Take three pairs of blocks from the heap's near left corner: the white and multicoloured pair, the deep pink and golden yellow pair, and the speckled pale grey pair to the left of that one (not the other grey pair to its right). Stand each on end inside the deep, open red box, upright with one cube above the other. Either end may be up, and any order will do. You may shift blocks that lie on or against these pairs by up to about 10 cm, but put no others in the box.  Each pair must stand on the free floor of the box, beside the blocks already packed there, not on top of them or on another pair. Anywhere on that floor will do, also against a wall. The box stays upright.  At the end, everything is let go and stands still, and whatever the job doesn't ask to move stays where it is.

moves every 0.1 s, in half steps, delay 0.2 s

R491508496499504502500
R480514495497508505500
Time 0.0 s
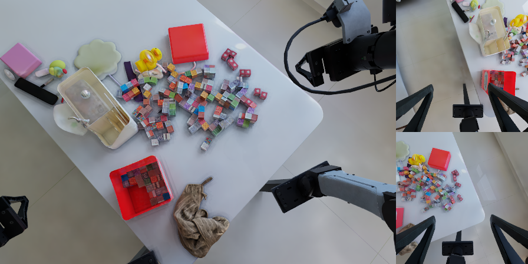C576 R567611317478588543590501543098 L408612237479589541589500547098

R458530489492520508500 L506502500500502500500
R442538482489532511500 L512506499498504501500
R423554475483548515460 L526514497498510499500
R414562473479560516460 L538516496498514501500
R401574470474574517460 L554518494498518501460
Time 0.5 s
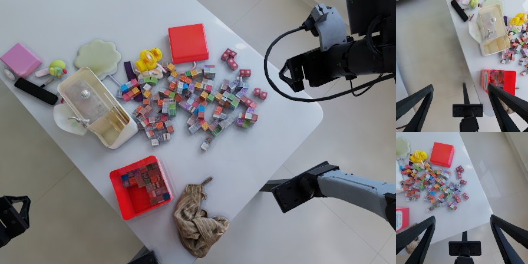C576 R556619314478590537592507538078 L410614237481590539589499545098

R393586473469582516470 L562518494499522502460
R385598473464590514482 L569522494497524503470
R381600472464594512495 L573528493497526503487
R379598472468596511500 L575532493496526501494
R379594472469596508500 L574532491496526501500
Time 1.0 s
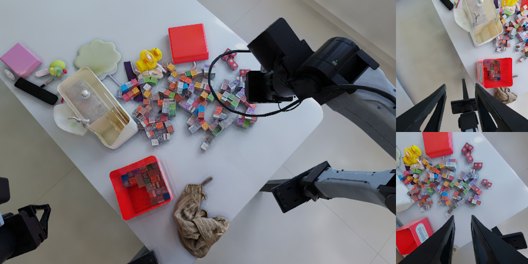C576 R531638306484596523599517498030 L424621236489592537596500529047

R382580476475592507500 L575532493496524501500
R379566480480588510500 L573532493496522501500
R390554484484578508500 L569530494496520501500
R400550483486570508500 L562528494498516501500
R422542488489554505500 L552524494498512501500
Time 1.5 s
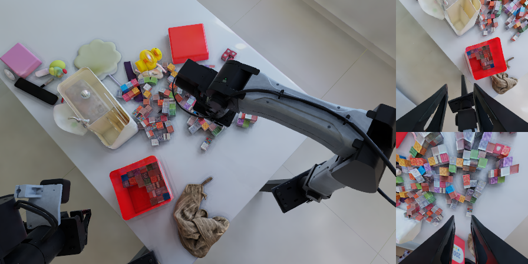C576 R508659299495599509586508449030 L441629235498594533600500506047

R440540491495542503500 L544520494499510498500
R462532498501528502500 L531514498500506500500
R475530500506518500500 L520508499
R483528505508512500500 L511502501
R491534506509508495500
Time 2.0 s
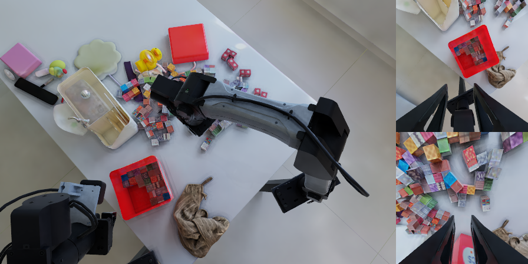C576 R498668297498600505572505431030 L451634234502596529600499495047

R501536504508506492500 L498496501
R505534505508506490500 L498496501
R503522503509504494500 L498496501
R502514506507504496500 L500496500
R503510503505504497500
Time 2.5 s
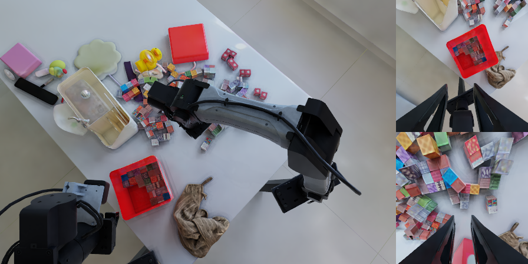C576 R497673297499600508570506429030 L451634234502595530600500496047

R503508503505504497500
R501508504505504497500
R501508504505502497500
R501508504
R501508504
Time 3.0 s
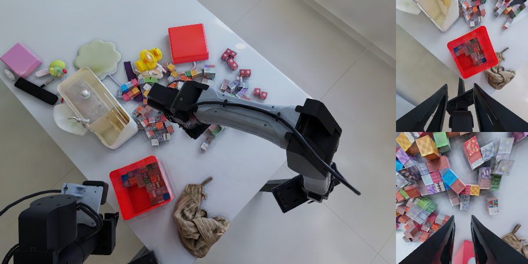C576 R497673297500600509570507429030 L451634234501595531600500497047

R502506501
hold
hold
hold
hold
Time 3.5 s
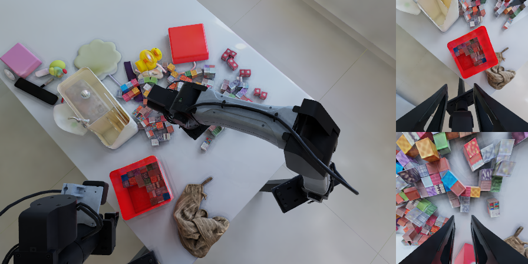C576 R498674297501599511569507428030 L451634234501595531600500497047

R498504499
R495510497498502499500
R490518494497502497500
R486524493497504495500
R482516494
R479506497498504501500
R482492503
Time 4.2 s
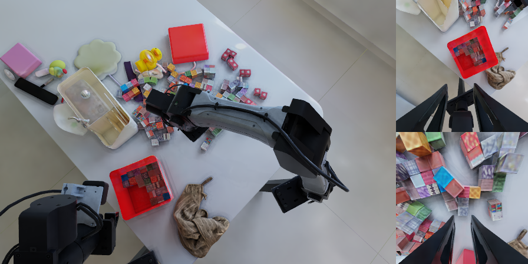C576 R497680296506599509569502428030 L451634234501595531600500497047

R485488504
R488486503
R488486503
R488486503
R490486503
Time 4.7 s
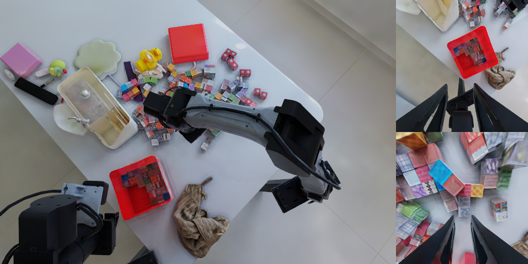C576 R496681296506599509568502427030 L451634234501595531600500497047

R492488502
R496494499
R498496499
hold
hold
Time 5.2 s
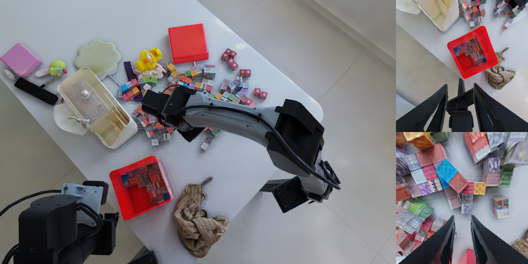C576 R495679296505599509568504427030 L451634234501595531600500497047

R501504496500498500500
R501506496499496498500
R503516495499496496500
R504524493497494495500
R506530492496494493500
R509532494495494491500
R507528494496494493500
R505522495497494495500
R503512495499494496500
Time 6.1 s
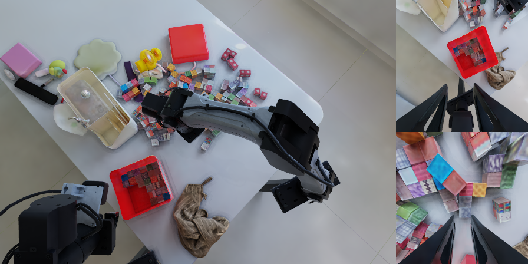C576 R496684296508599507568499427030 L451634234501595531600500497047

R503508497
R503506497
R503506497
R503506497
R503506497
R503506497
R504506499
R504506499
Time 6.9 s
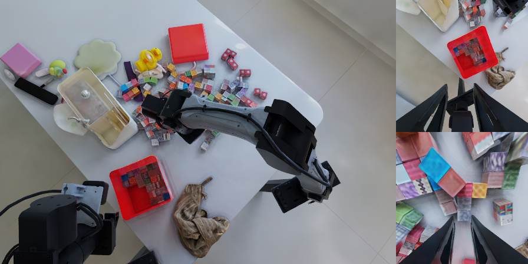C576 R496685295509599507570498428030 L451634234501595531600500497047

R506506498
R506506498
R504504501
hold
hold
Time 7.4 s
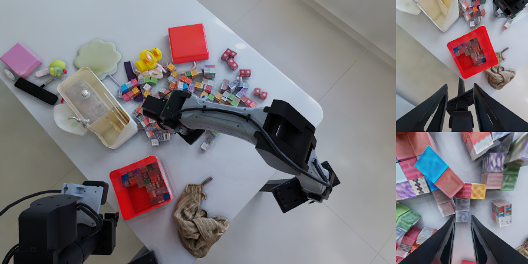C576 R497685295510599506570497429030 L451634234501595531600500497047

hold
R501500502500502500480
R501500502500502500480
R501500502500502500490
R501500502500500500491
R501500502500500500491
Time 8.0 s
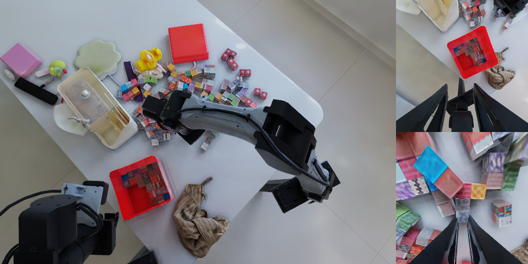C576 R497685295510599506570497429019 L451634234501595531600500497047

R501500502500500500491
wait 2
R489468505504500507490 L503500505501502498500
R477434508506500515490 L509500512501502496500
R476420511507498517490 L523504525502504491500
R476406511507496519490 L535506536500506485500
R480400503509480527490 L550510549499508480500
R481396499511464534490 L561508556500508475500
R489408489515440541490 L571504564502510470500
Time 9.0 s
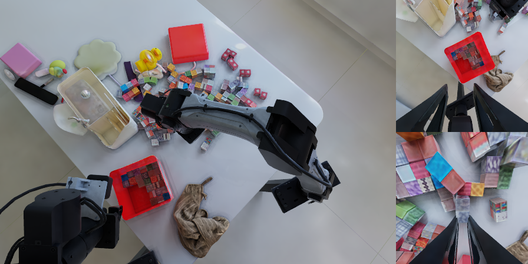C576 R496680295508599507572499430019 L454635239506594533600496493047

R497428480520422544490 L575500571504510468500
R506444467530402544490 L581496578503510466500
R510450460539388544490 L585494579503510464500
R510450454556378541490 L585494579503510464500
R509450450571372541490 L584494575503510466500
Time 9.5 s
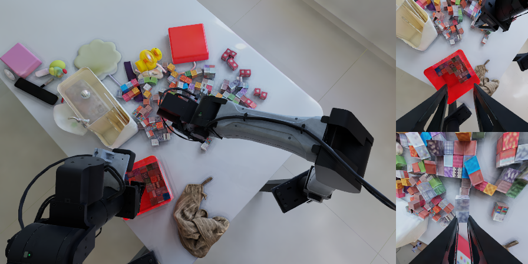C576 R494671294470593520589534471019 L468638254524591535597481484047

R511452447586374535490 L579492572502510468500
R512456445599380531490 L576492567501510471500
R510458446609390527490 L568494561501508473500
R512460445616402525490 L561494552500506477500
R511464449614416517490 L550500540499504482500
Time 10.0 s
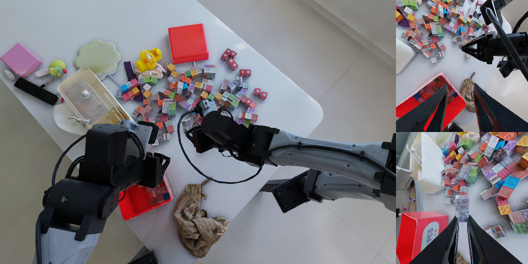C576 R495664287428564528566549558019 L482640269540585535591466477047

R512468451611428514490 L544504534498502486500
R507470457599442507490 L533510522499500490500
R506472459589452501490 L529514517498500492500
R501474467567464497490 L522516511497498495500
R499472473551474497490 L516524504493498496500
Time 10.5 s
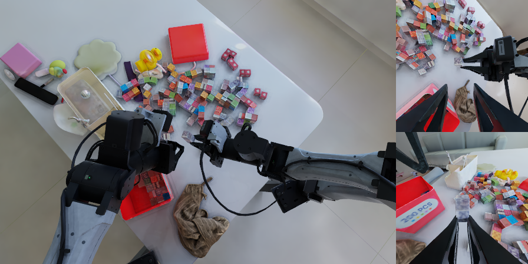C576 R498661280412538527529500596019 L489641274546581536588461474047

R497468480532482502490 L511524501493498498500
R496470486518488506490 L506522498493498498500
R497476490510492506490 L504518499493500498500
R497476490506494507490 L502516499493500498500
R497476490504494507490 L502516499493500498500
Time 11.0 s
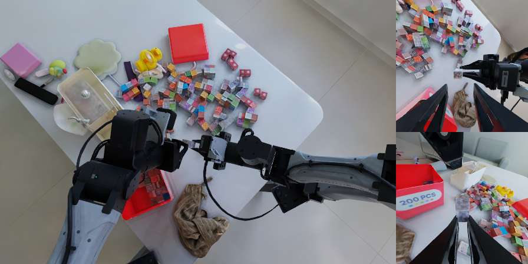C576 R498660278411537525519480596019 L490642275547580536588460474047

R497476490502494508490 L502516499493500498500
R497480490502494506490 L504514499493500498500
R498486492501496504490 L504508499
R498494492 L502504499
R499498496
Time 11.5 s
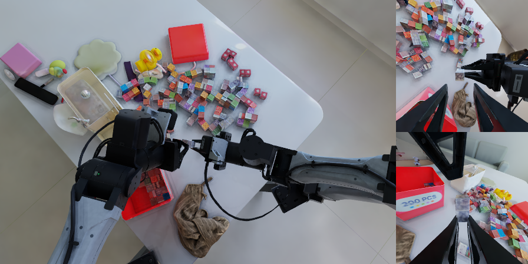C576 R498658277409534525518478596019 L491644275548581534588459475047

hold
hold
hold
hold
hold
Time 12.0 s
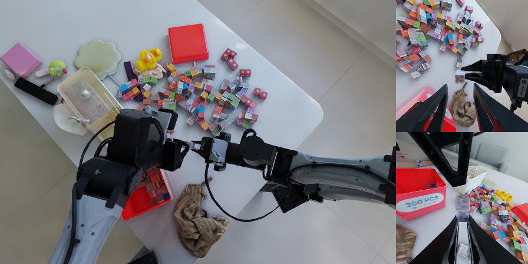C576 R498657276409534524517478596019 L491644275548581533588458476047

hold
L503502505
L506508509
L511518511
L516524514
L516526506
L513530501
L506522498
L502512499
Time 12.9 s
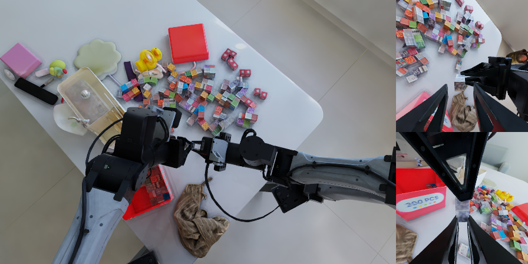C576 R498657276409534524517478596019 L494648277549580534587457475047

L498508501
L498506501
L498506501
L498506501
L498506501
L498504501
hold
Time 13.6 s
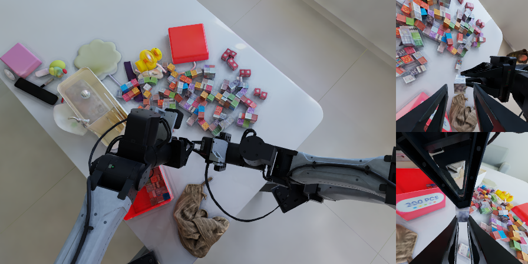C576 R498657276409534524517478596019 L494649277549581533587458476047

hold
hold
hold
L502498499500500500464
L502498499500500500464
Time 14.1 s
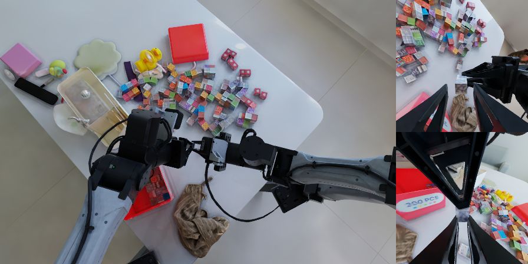C576 R498657276409534524517478596019 L494650277548581534588458476047

L500498500500500500483
L498500501500500500492
L498498501500500500492
L498500501500500500492
R500500500501500502518
R500500500501500502518
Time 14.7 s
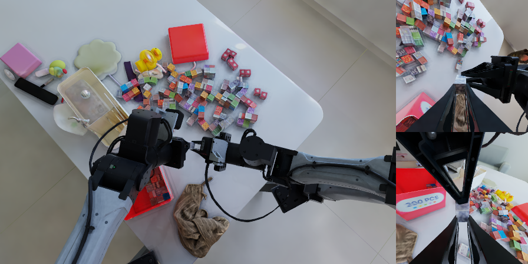C576 R498657276409534524517478596019 L494650277548581533587458476019

R500500500500500500512
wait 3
R508500498
R514498496
R523496494502500499500 L497472497504498499490
R531498494503498497500 L494444491510498499490
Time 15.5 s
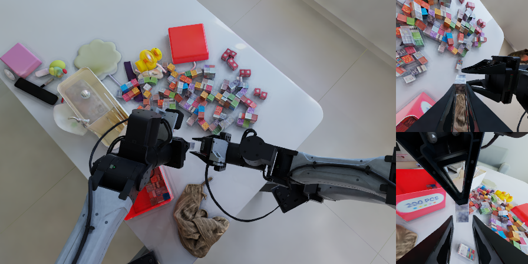C576 R498656276409533524517478596035 L494650277548581534588458476019

R533508499515490479500 L472434479506488509490
R529514509528482464500 L452424469505480517490
R515510519542464439500 L425434460502466531490
R497494528551446426500 L405448455500456539490
R486482535551422418500 L386466445496448547490
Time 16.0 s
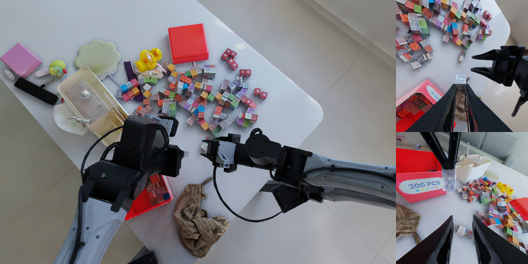C576 R507664276419556521504471596035 L487646268538588530593466485019

R485496537544408410500 L376476438494444553490
R486506535533400413500 L371486437490442554490
R485510535521398422500 L371492435490442556490
R486518535512414445500 L388498443493450550490
R486528535505430464500 L400498452495456545490
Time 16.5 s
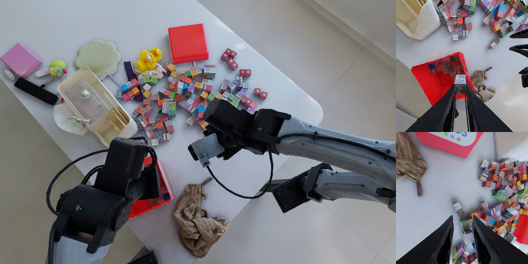C576 R509665280469595499436480574035 L467645252499598521599498516019

R494534524502456483500 L426504472502468531490
R494538516497474497500 L448510485506476521490
R498538509494486502500 L467514492507484512490
R501542502490492503500 L477512498508490508490
R507546494487494499500 L481504499508492506490
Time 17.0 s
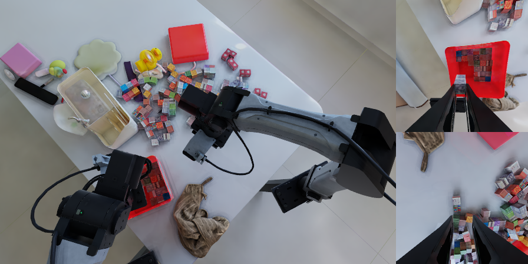C576 R507670285482598494416488553035 L455649246478597514593517532019

R508542490487496499500 L484498500507494504490
R506530490489498499500 L486492502507494504490
R506524490491498496500 L486490502507494504490
R506520492493498496500 L486490502507494504490
R507520494493500496500 L488490501507494502490
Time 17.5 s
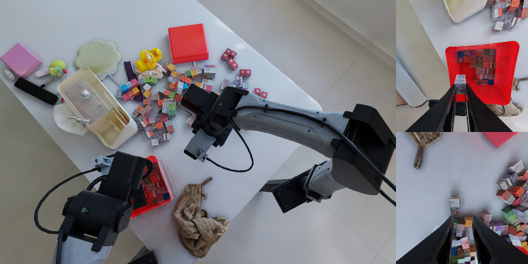C576 R507674285480598491415488551035 L455651245476596514593518533019

R505518495493500498500 L487490499507496502490
R507518494493500498500 L490492501505496503490
R505516495493500498500 L492494500
R503510497 L496498501
R499504498
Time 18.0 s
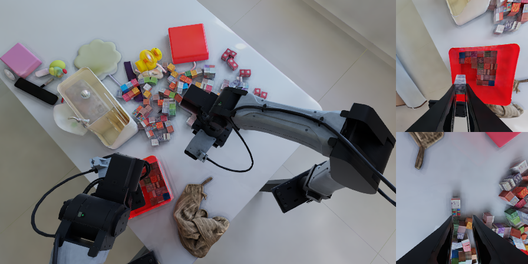C576 R508676285482598489415490552035 L453650245475596516592518535019

hold
hold
hold
R502504499 L498508501
R502508501499500498500 L498516501
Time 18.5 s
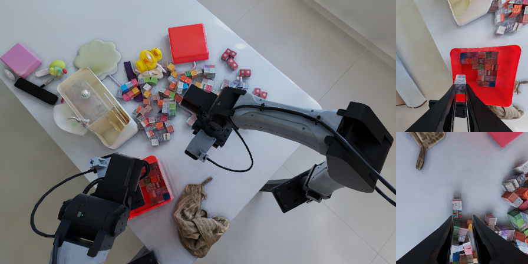C576 R508676284482597487415491552035 L453650246475595516592519535019

R506516500498502494500 L496536499499498502490
R508524500496502493500 L495550497
R510530497495502491500 L497566495
R510532497495502489500 L497576495
R510530497495502491500 L498582492495500503490
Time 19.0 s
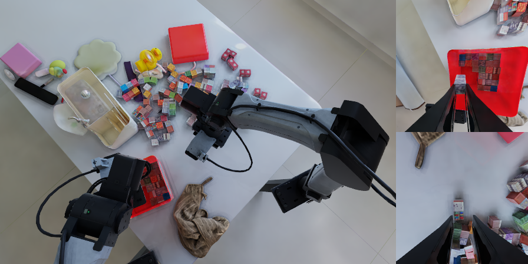C576 R509680284485598486415494552035 L453657246474595517591518537019

R508528498495502491500 L498584492492500502490
R506522498496502493500 L498580492490500503490
R504518499498502494500 L498574492490500503490
R502508501 L498556492492500502490
R501502502 L495542491492500502490
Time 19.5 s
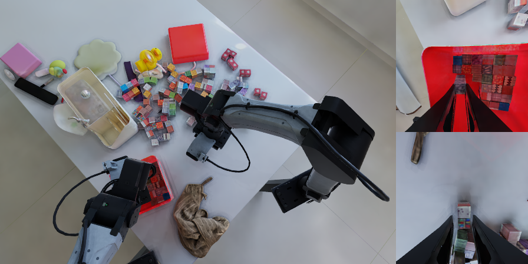C576 R511686283491598482415501552035 L453672247474595518591518537019

L496526493494500502490
L498520494494500502490
L498516494494502502490
L498514494494502502490
L498514494494502502490
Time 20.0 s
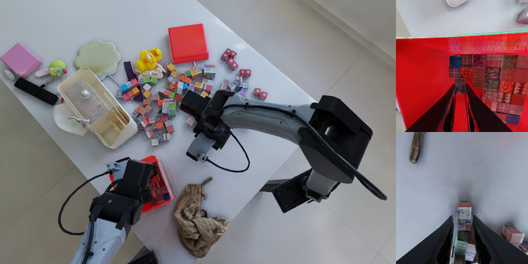C576 R511686283491598482415501552035 L452675247474595518591518537019

L498514494494502502490
L499512496
L499506498
hold
hold
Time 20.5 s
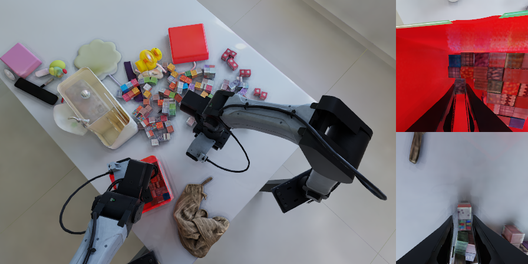C576 R511686283491598482415502553035 L452677246473595515591520537019

hold
R500500500500500500474 L500500500500500500514
R500500500500500500474 L500500500500500500509
R500500500500500500488 L500500500500500500505
R500500500500500500491
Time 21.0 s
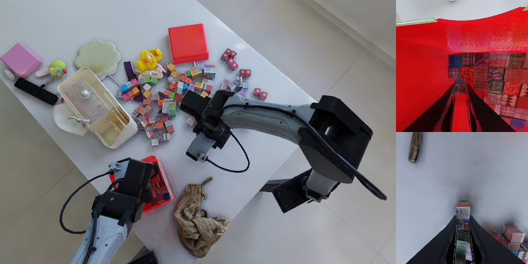C576 R511686283491598482415502553019 L452677246473595515591520536029

R500500500500500500491
R500500500500500500491
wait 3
R489470505504500507490 L503470512508500498500
R476442512507500512490 L506440521515500496500
R476426512508502516490 L507414525515500496500
R473410514509504518490 L508392529517500495500
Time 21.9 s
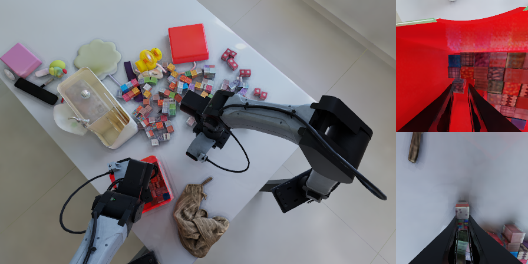C576 R511686283491598482415502553019 L452676245473595515591520536028

R470400506511518534490 L517388533516506492500
R467400501510532547490 L524388535515510486500
R467408486505552565490 L548396549514524474500
R472422472493564576490 L567406557514534461500
R477434461477570585490 L589424563512548451518
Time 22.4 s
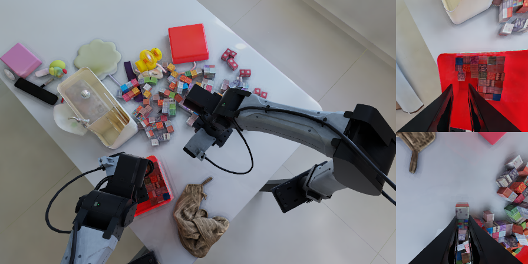C576 R505672286466594495426476563019 L454658250477595520593515534028

R479440454466572590490 L604442565506556447518
R478444448454566591490 L616452569504564443509
R482450449443558590490 L622454569502566439500
R488460462440548578490 L621448567505562441500
R492470471441540565490 L618446564507560442500
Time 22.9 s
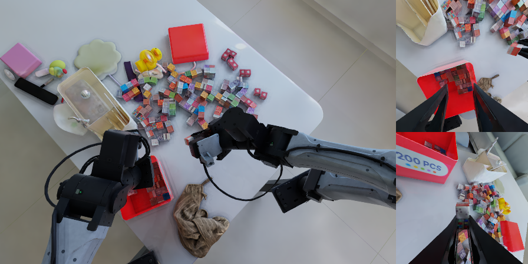C576 R497659280414550515486451586019 L469648264512596525599487505046

R494482485449530542490 L606454548506548453500
R496498493458522521490 L593460539506538461500
R498496501472516512490 L575476524505526472500
R496488501486510508490 L559488513503516481500
R498490501493506506490 L552494507502512485500
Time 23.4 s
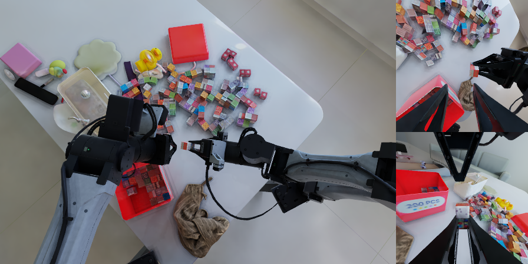C576 R495655276406527521514476596019 L484645275539590520591464481046

R498490499 L545498505503508489500
R498492499 L535496501501506489500
R498492499 L530496496499506490500
R498492499 L525498491497504490500
R499494498 L525498491497504490500
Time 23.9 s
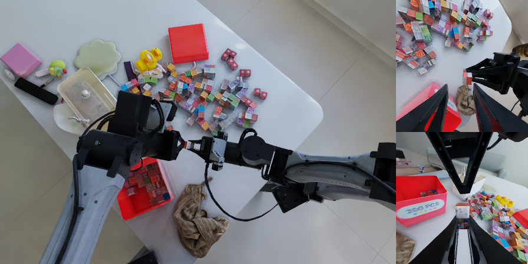C576 R495655276406526522517479596019 L488645277542588521590462477046

R499494498 L524498489496504493500
R500494500 L524496489496504493500
R500496500 L521496492496504493500
R500496500 L511496495497502495500
L506498498
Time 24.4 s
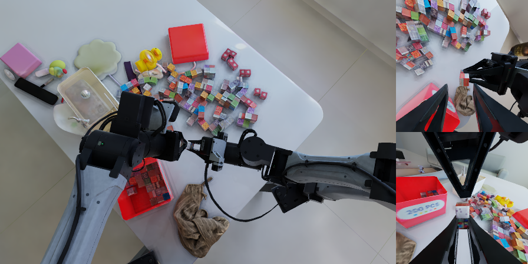C576 R495655276406526523517479596019 L490645277545587520588460476046

L502496499
L501496502
L501496502
L501496504
L501494504
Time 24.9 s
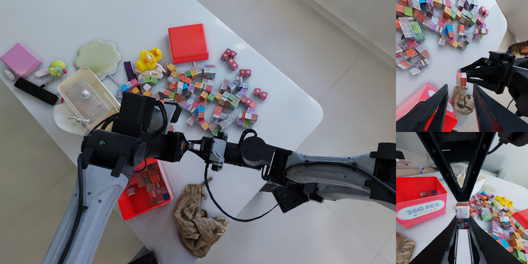C576 R495655276406525523517479596019 L491646276546587518588458476046

L501496502
L501494504
L499496502
L499496502
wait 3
L502502499
L504506499
L508514500
L510524499
L507530496
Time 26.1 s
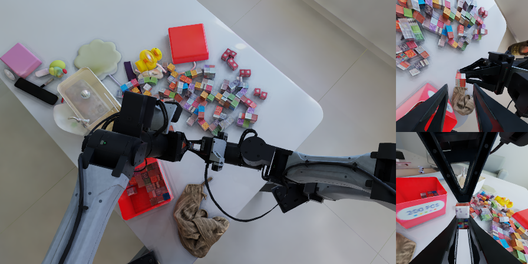C576 R495654276406525523517479596019 L492645277547586520587458475046

L503536489495500503500
L499532490495500503500
L497528490495498503500
L495526491495498503500
L495526489493498504500
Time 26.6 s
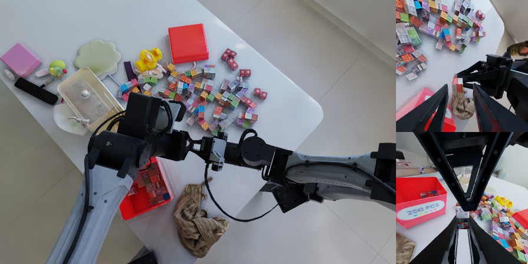C576 R495654276406525523517479596019 L494646278548585521587458474046

L495524489493500504500
L493524489495500503500
L495520491495500503500
L497514495
L498504501
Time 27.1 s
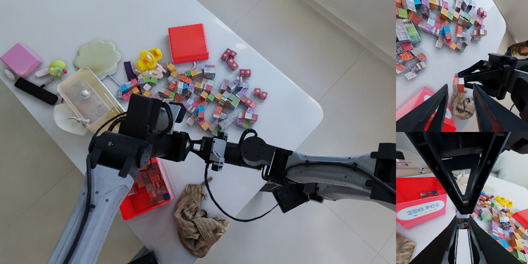C576 R495654276406525523517479596019 L494649276547586519587458475046

hold
hold
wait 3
L499500498500500500465
L499500498500500500464
L499500498500500500483
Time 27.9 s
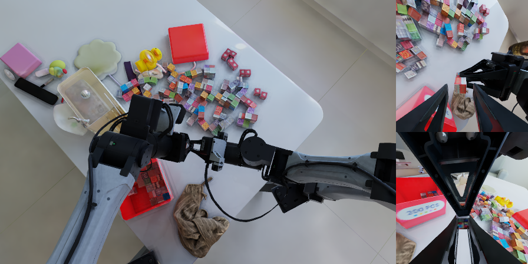C576 R495654276406525523517479596019 L493649277546587519588459476027

L500500500500500500492
L498500501500500500492
L498500501500500500492
R500500500500500500517
R500500500500500500517
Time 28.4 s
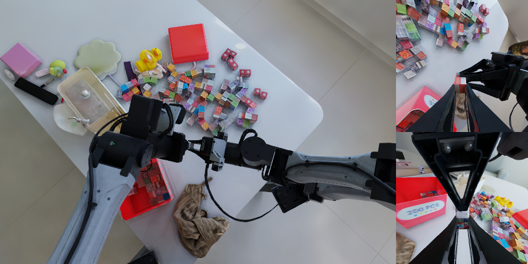C576 R495654276406525523517479596019 L494649276546587519588458476019

R500500500500500500512
hold
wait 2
R506498498
R512496497
R522496496498500499500 L498472494506498500490
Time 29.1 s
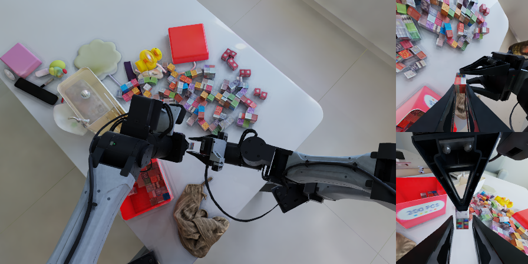C576 R495654276406525523517479596035 L493649276546587519588458476019

R531502498495500497500 L495444489510498499490
R531512515477506485500 L472436472506488509490
R527522530462512475500 L454428460504478515490
R514518552442526460495 L429436444501464529490
R495496568431538452495 L411456431496454538490
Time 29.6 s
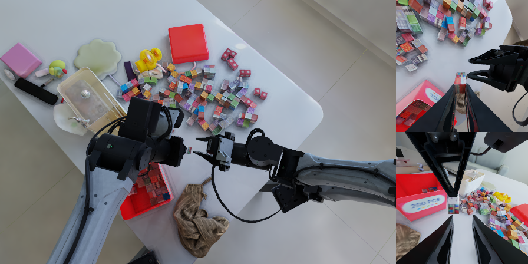C576 R503659277411539523519485597035 L490647271541590516590462480019

R487488582429556442500 L391478417490446546490
R484496589431568434500 L382494407485440552490
R488514588442576431500 L381498410485440554490
R491520591457580433500 L382496415489440553490
R491524577476568450500 L397496430494446547490
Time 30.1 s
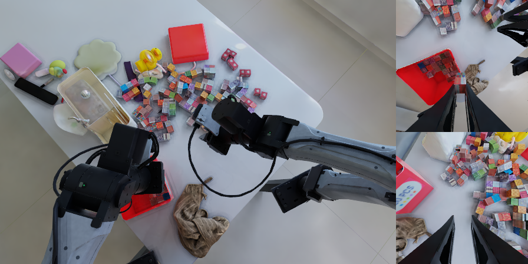C576 R505664290455588514550512586031 L471644251509599509599490510019

R493530566491558465500 L410496441497454542490
R501534543501538481500 L435502466502466531490
R500536531507526494500 L454510481505474519490
R501536520508516500500 L469512494507484512490
R511546510506512498500 L479514497508488508490
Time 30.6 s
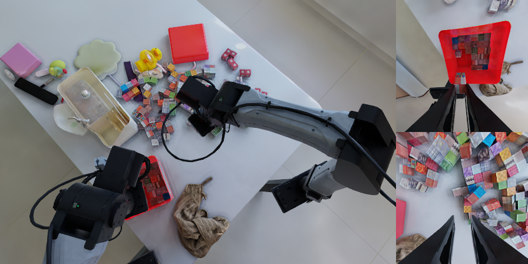C576 R503669299480597515575505566031 L458647239485599499594515531019

R516544504503508495500 L484506502510490506490
R511534503503506495500 L488498501509492504490
R507522504503506495500 L488490503511492501490
R507518504501506496500 L488488503511494501490
R509516504501506496500 L488488503509494502490
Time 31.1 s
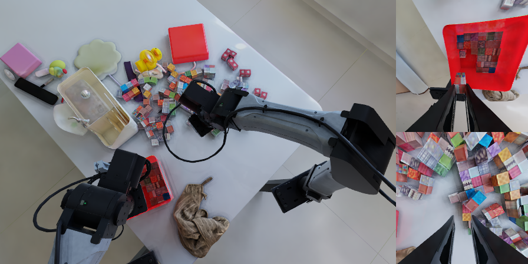C576 R504675300479596518576505565031 L457651239482598498593517533019

R509514504500506494500 L490488503509494502490
R507514502500504494500 L492490502507494502490
R507512502501504496500 L494494502505496503490
R505512503499504496500 L496498501
R504512501
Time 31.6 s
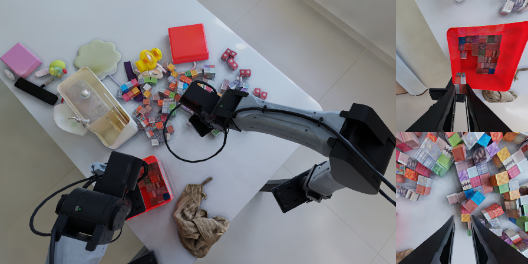C576 R504675301479596519577504564031 L456649239482598501592516536019

R504510499
R502506499
hold
hold
R502504499 L500508500
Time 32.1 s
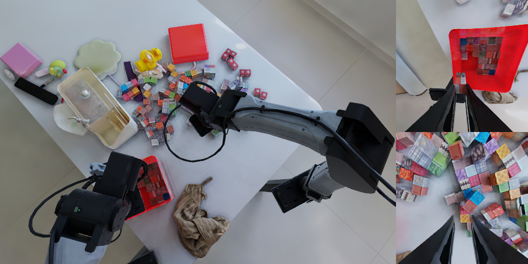C576 R505676301481596519578503563031 L455649239481598502591517537019

R502508499499498496500 L500516500
R503516497498496494500 L499536498499502502490
R506522498496494493500 L499548498
R508526498496494493500 L499564496
R507528496495492491500 L500570494
R507528496495494491500 L500576492
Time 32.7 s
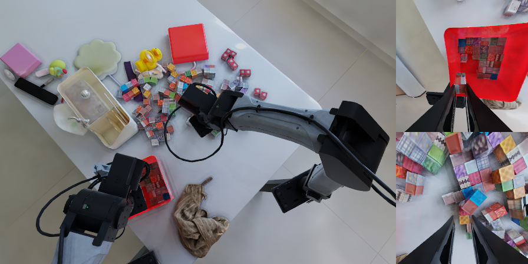C576 R505680301484597518578501563031 L455657240481598503591517537019

R507528496496494493500 L500578492494502502490
R505520497497494495500 L499574496492502502490
R503514497497496497500 L498572494490502503490
R502510499 L497556497490502503490
R502506499 L497540495490502503490
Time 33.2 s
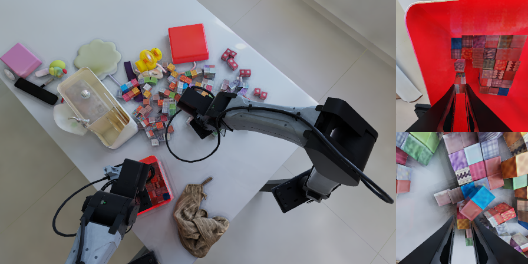C576 R507685300489598515577499564031 L455672240481598505591516537019

L497524497492502502490
L497516497494502502490
L499512496494502502490
L499512496494502502490
L498512494494502502490
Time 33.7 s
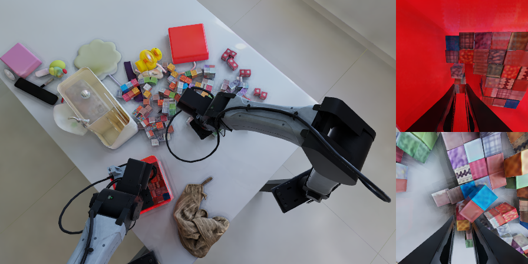C576 R507685300489598515577499564031 L455676240481598504591517538019

L498510494494502502490
L499508496494502502490
L499506498
hold
hold
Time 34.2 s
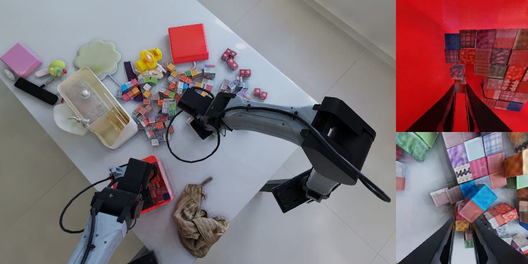C576 R507686300489598514576499565031 L455677240480598502591518537019

hold
hold
R498498501500500500479 L501498502500502500514
R500498500500500500479 L501498502500500500509
R500498500500500500490 L501498502500500500505
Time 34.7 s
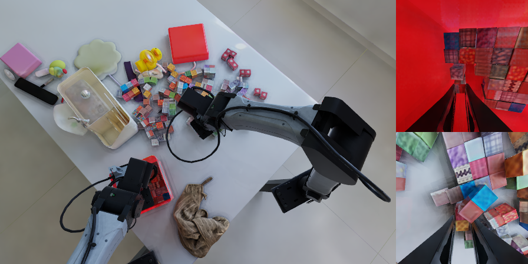C576 R507686300489598514576499565020 L455677240480598501591518536022

R500498500500500500491
R500498500500500500491
R500498500500500500491
hold
L501498504
hold
R493498496 L504470514510500497500
R487498491 L507442525517500495500
R477496483 L507416525517500495500
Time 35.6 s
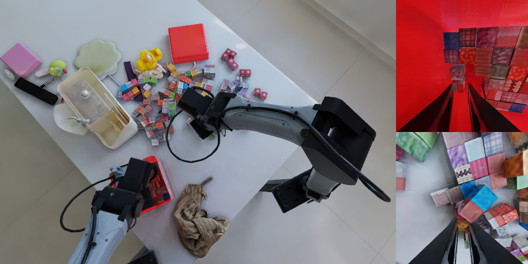C576 R507686300489598514576499565019 L455677240480598501591518536028

R469496477 L506404521515500496500
R453462479504500507490 L512402524514506492500
R445430488508502514490 L520402528515510488500
R454418498509502518490 L541408545519522476500
R465414501509500518490 L560416554520532466500
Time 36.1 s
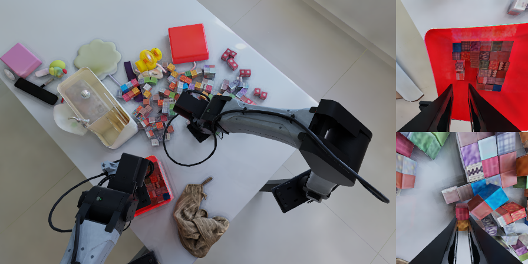C576 R503684296489598514575499566019 L456661244481598507592515536028

R475408492514488529490 L580434566521544455518
R474404482518476543490 L591448569520554449518
R478412463528458557490 L603460574519560445509
R486430446532446560490 L609462576519562445500
R492448432543438561490 L609460575517560448500
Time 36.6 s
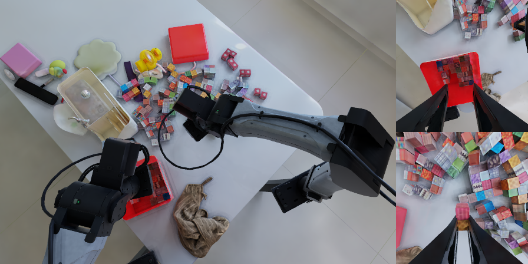C576 R498669297465591523569508572019 L468647258508597523599489513045

R495454427550434563490 L605458569518558450500
R500458423557438559490 L594466558515546457500
R500462423562442556490 L585472548511536464500
R499470428560452546490 L565486528506524476500
R501478434557462536490 L554498517504516482500
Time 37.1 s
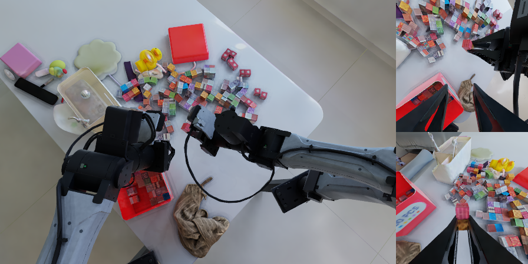C576 R495658286418549528534503594019 L484643273539589525592465483045

R501486448543474522490 L543506505503512487500
R502502460531482506490 L539508500501510489500
R502506475518490499490 L531510494500508492500
R500500484510494499490 L526512489498506492500
R499498488504496501490 L523514486494506493500
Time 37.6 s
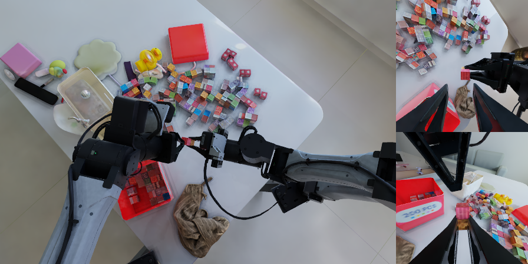C576 R495654278406526524519481596019 L488643277544586527589462477045

R497498490 L521512484494504493500
R497498490 L521510484494506493500
R499500490 L521510484494504493500
R500500494 L519510485494504493500
L515508488495504495500
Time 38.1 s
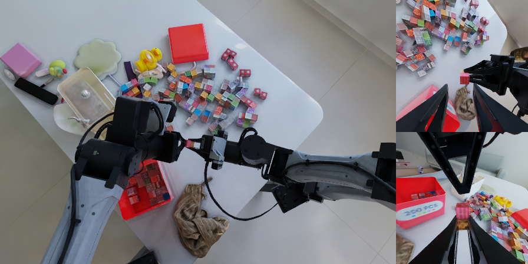C576 R495654277406525523518479596019 L489644277544585527589461476045

L511504493
L505502497
L503502497
hold
hold
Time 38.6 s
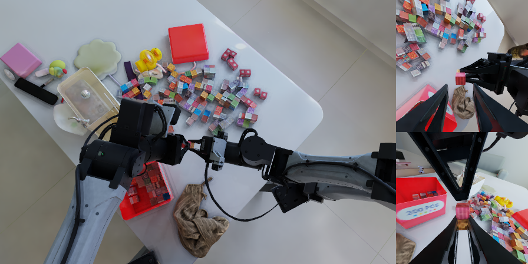C576 R495654276406525523518479596019 L491645276547585525588459476045

L502508499
L506510500
L511518503
L514522505
L509522504
L507518502
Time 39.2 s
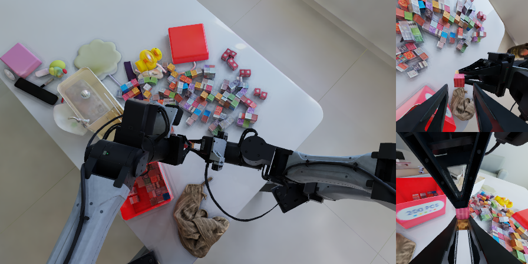C576 R495654276406525523518479596019 L493647276547585524587458475045

L501510504
L499504504
L497502505
L497500505
L497500505
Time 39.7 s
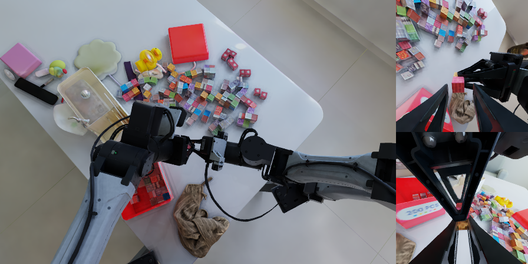C576 R495654276406525523518479596019 L495650276548585523587458476045

L497500503
L497500503
L497500503
hold
hold
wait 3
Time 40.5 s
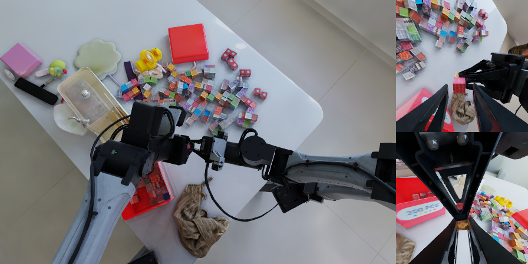C576 R495654276406525523518479596019 L494650276547585524588459476045

L500498500500500500465
L500498500500500500465
L500498500500500500483
L502498499499500498492
L502498499501500498492
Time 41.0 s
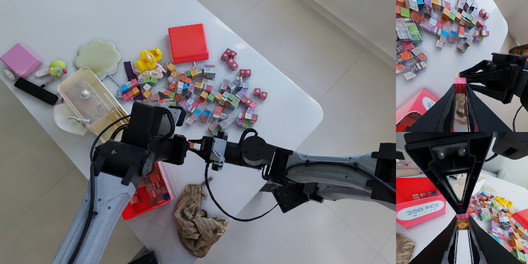C576 R495654276406525523518479596019 L494650276546585524588459476019

L502498499499500498492
R500500500500500500517
R500500500500500500517
R500500500500500500512
hold
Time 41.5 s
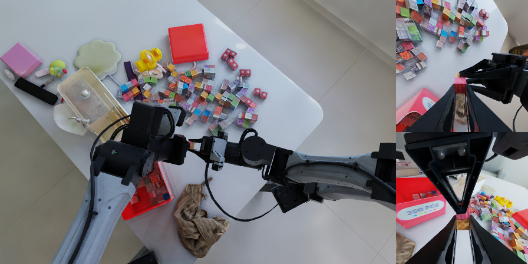C576 R495654276406525523518479596034 L494650276546585524588459476019

hold
hold
R506498498
R512496497
R524494498 L497470497506502500490
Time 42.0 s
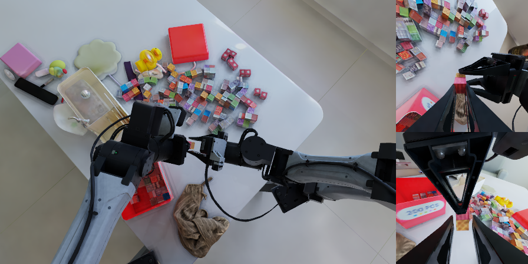C576 R495654276406525523518479596035 L494650276547585524588459476019

R535490499 L492444492512504499490
R536492505 L475436476514520507490
R537492513 L459424463518534512490
R530498521 L437432451522556519490
R527500522 L417450444525570524490
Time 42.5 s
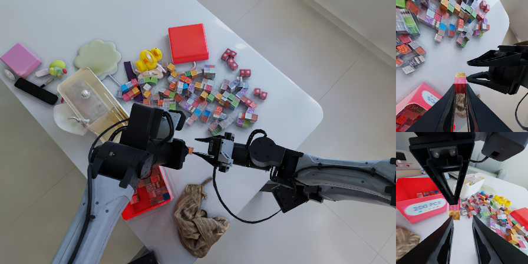C576 R501652276406524522518479596035 L492648270545588517588461472019

R523502523 L405468430527584530490
R523502523 L397478424528594534490
R520502520 L393488419526596536490
R519504518 L391500417521596540490
R516504512 L404506426518586537490
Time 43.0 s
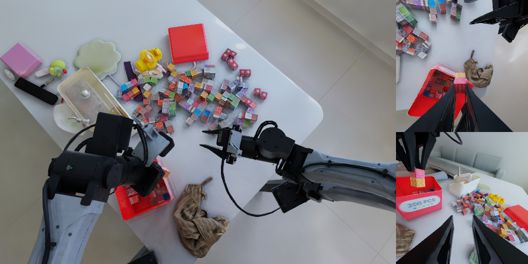C576 R505652282406524523519480596035 L475643254535594503571476434019

R513504509 L415508436515576533490
R509504502 L437514457511554526490
R506502500 L455518471509536518490
R505502503 L473522482506522513490
R505502503 L478522489505512509490
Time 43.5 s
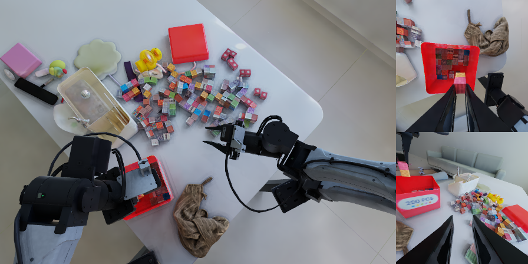C576 R507652283405524522517480596035 L462646243520598497542489410019

R505502505 L483514492504506507490
R505502503 L485506491503504505490
L488498495505504505490
L488494495505502503490
L488494495505502503490
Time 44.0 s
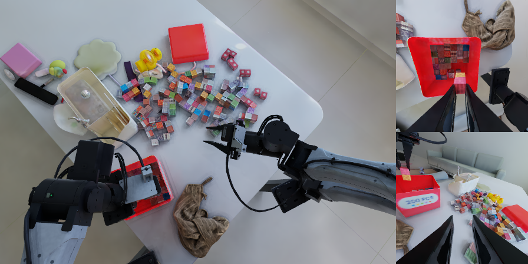C576 R507652283405524522517479596035 L461650242518598497538490408019

L488494495
L488494495
L491494496
L493498496
L495500497
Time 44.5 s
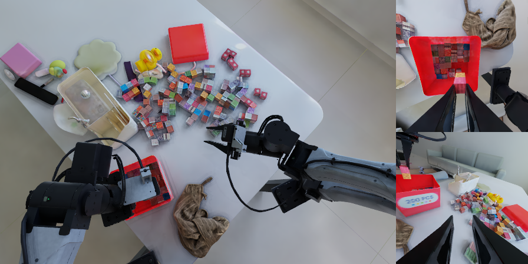C576 R507652283406524522517479596035 L460649242517598499537492407019

hold
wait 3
L500508500499500502490
L502518499
L502538501497500503490
L504552501495502503490
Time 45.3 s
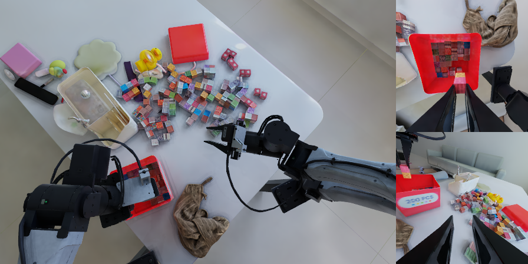C576 R507652283406525522517479596035 L459650242516599499537493407019

L504568499495502503490
L503580497495500503490
L505586495492500502490
L506588492490500501490
L508582492490500501490
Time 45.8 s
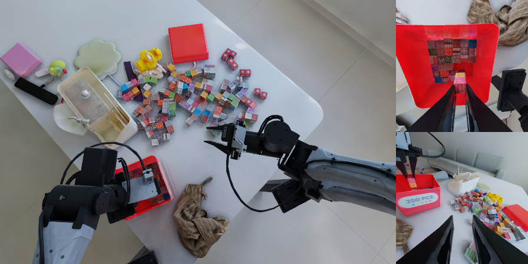C576 R507652283406525522517479596035 L459663243515599501537496407019

L508576492490500501490
L508558492492500500490
L508546492492500500490
L509528494494500500490
L509518495
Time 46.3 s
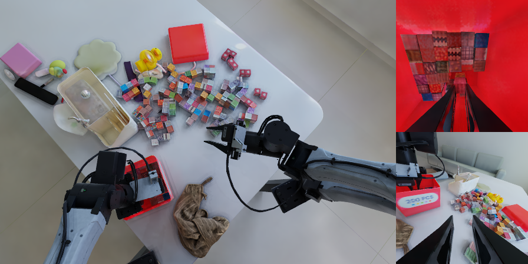C576 R507652283406525522517479596035 L459676242514599499537494407019

L509514495
L507512496
L507512496
L509512495
L508510498
L506506498
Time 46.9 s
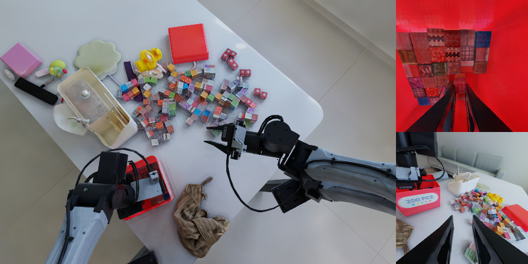C576 R507652283406525522517479596035 L459677242514599498537493407019

hold
hold
hold
hold
L500500500500500500514
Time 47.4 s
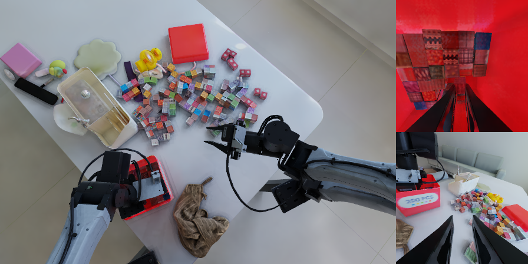C576 R507652283406525522517479596035 L460678242514599497537492407019

L500500500500500500509
L500500500500500500505
hold
hold
hold
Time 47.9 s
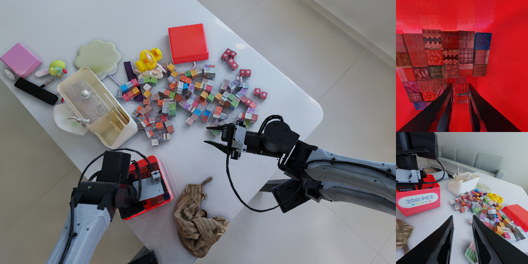C576 R507652283406525522517479596035 L460678242514599497537492408028

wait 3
L501472512508500500500
L502442522516500500500
L503416526516500500500
L502394531518500499500
L501384529516500500500
L500380523514500498500
L500380523516500498500
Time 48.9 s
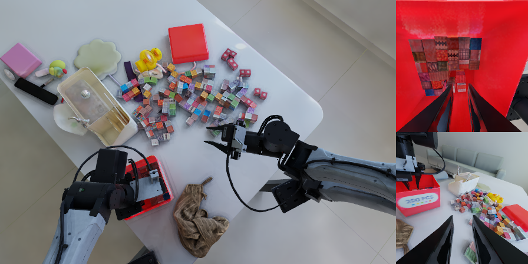C576 R507652283406525522517479596035 L460666242514599498537492407028

L500384523516500500500
L501400518516500500500
L500414516514500498500
L499432511512500499500
L499444511512500499500
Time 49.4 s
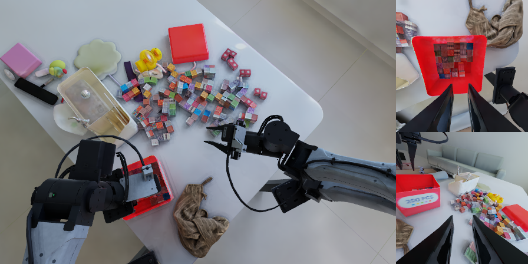C576 R507652283406525522517479596035 L460648244514599500537494407028

L498460509510500499500
L498470509508500500500
L500476506508500500500
L500478506508500500500
L499478504506500500500
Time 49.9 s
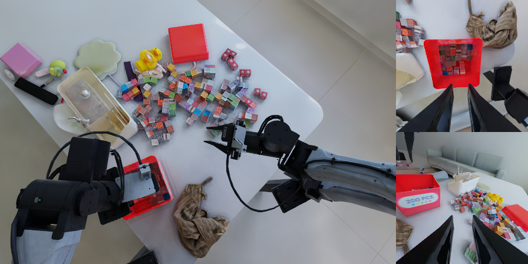C576 R507652283406525522517479596035 L460644245515599501537496407028

L499478504506500500500
L499482504506500500500
L499488502
L498490501
L498492501
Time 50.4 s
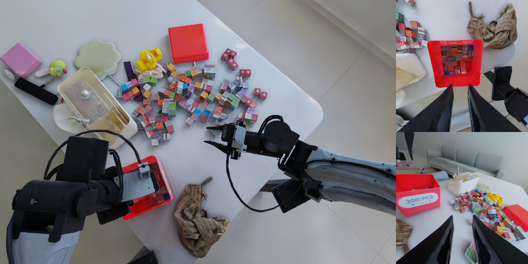C576 R507652283406525522517479596035 L460642245515599503537497407028

L498494501
hold
hold
hold
hold
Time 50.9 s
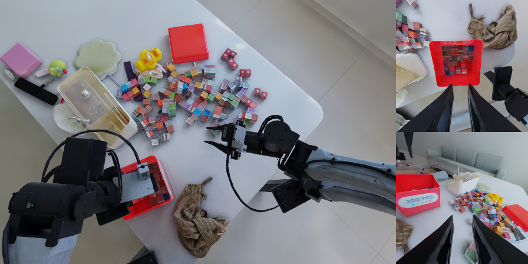C576 R507652283406525522517479596035 L460641245515599504537498407028

hold
hold
hold
hold
hold
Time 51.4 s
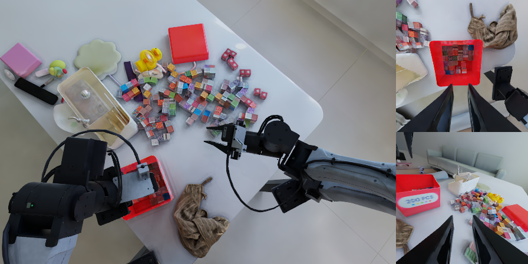C576 R507652283406525522517479596035 L460641245514599504537499407028

hold
hold
hold
hold
hold
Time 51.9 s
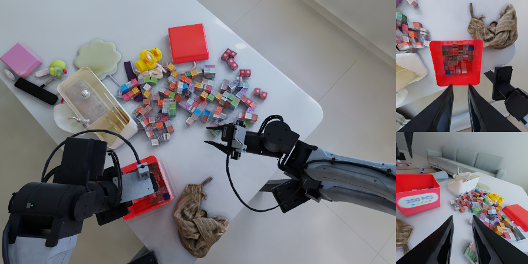C576 R507652283406525522517479596035 L460641245514599504537499407028

done
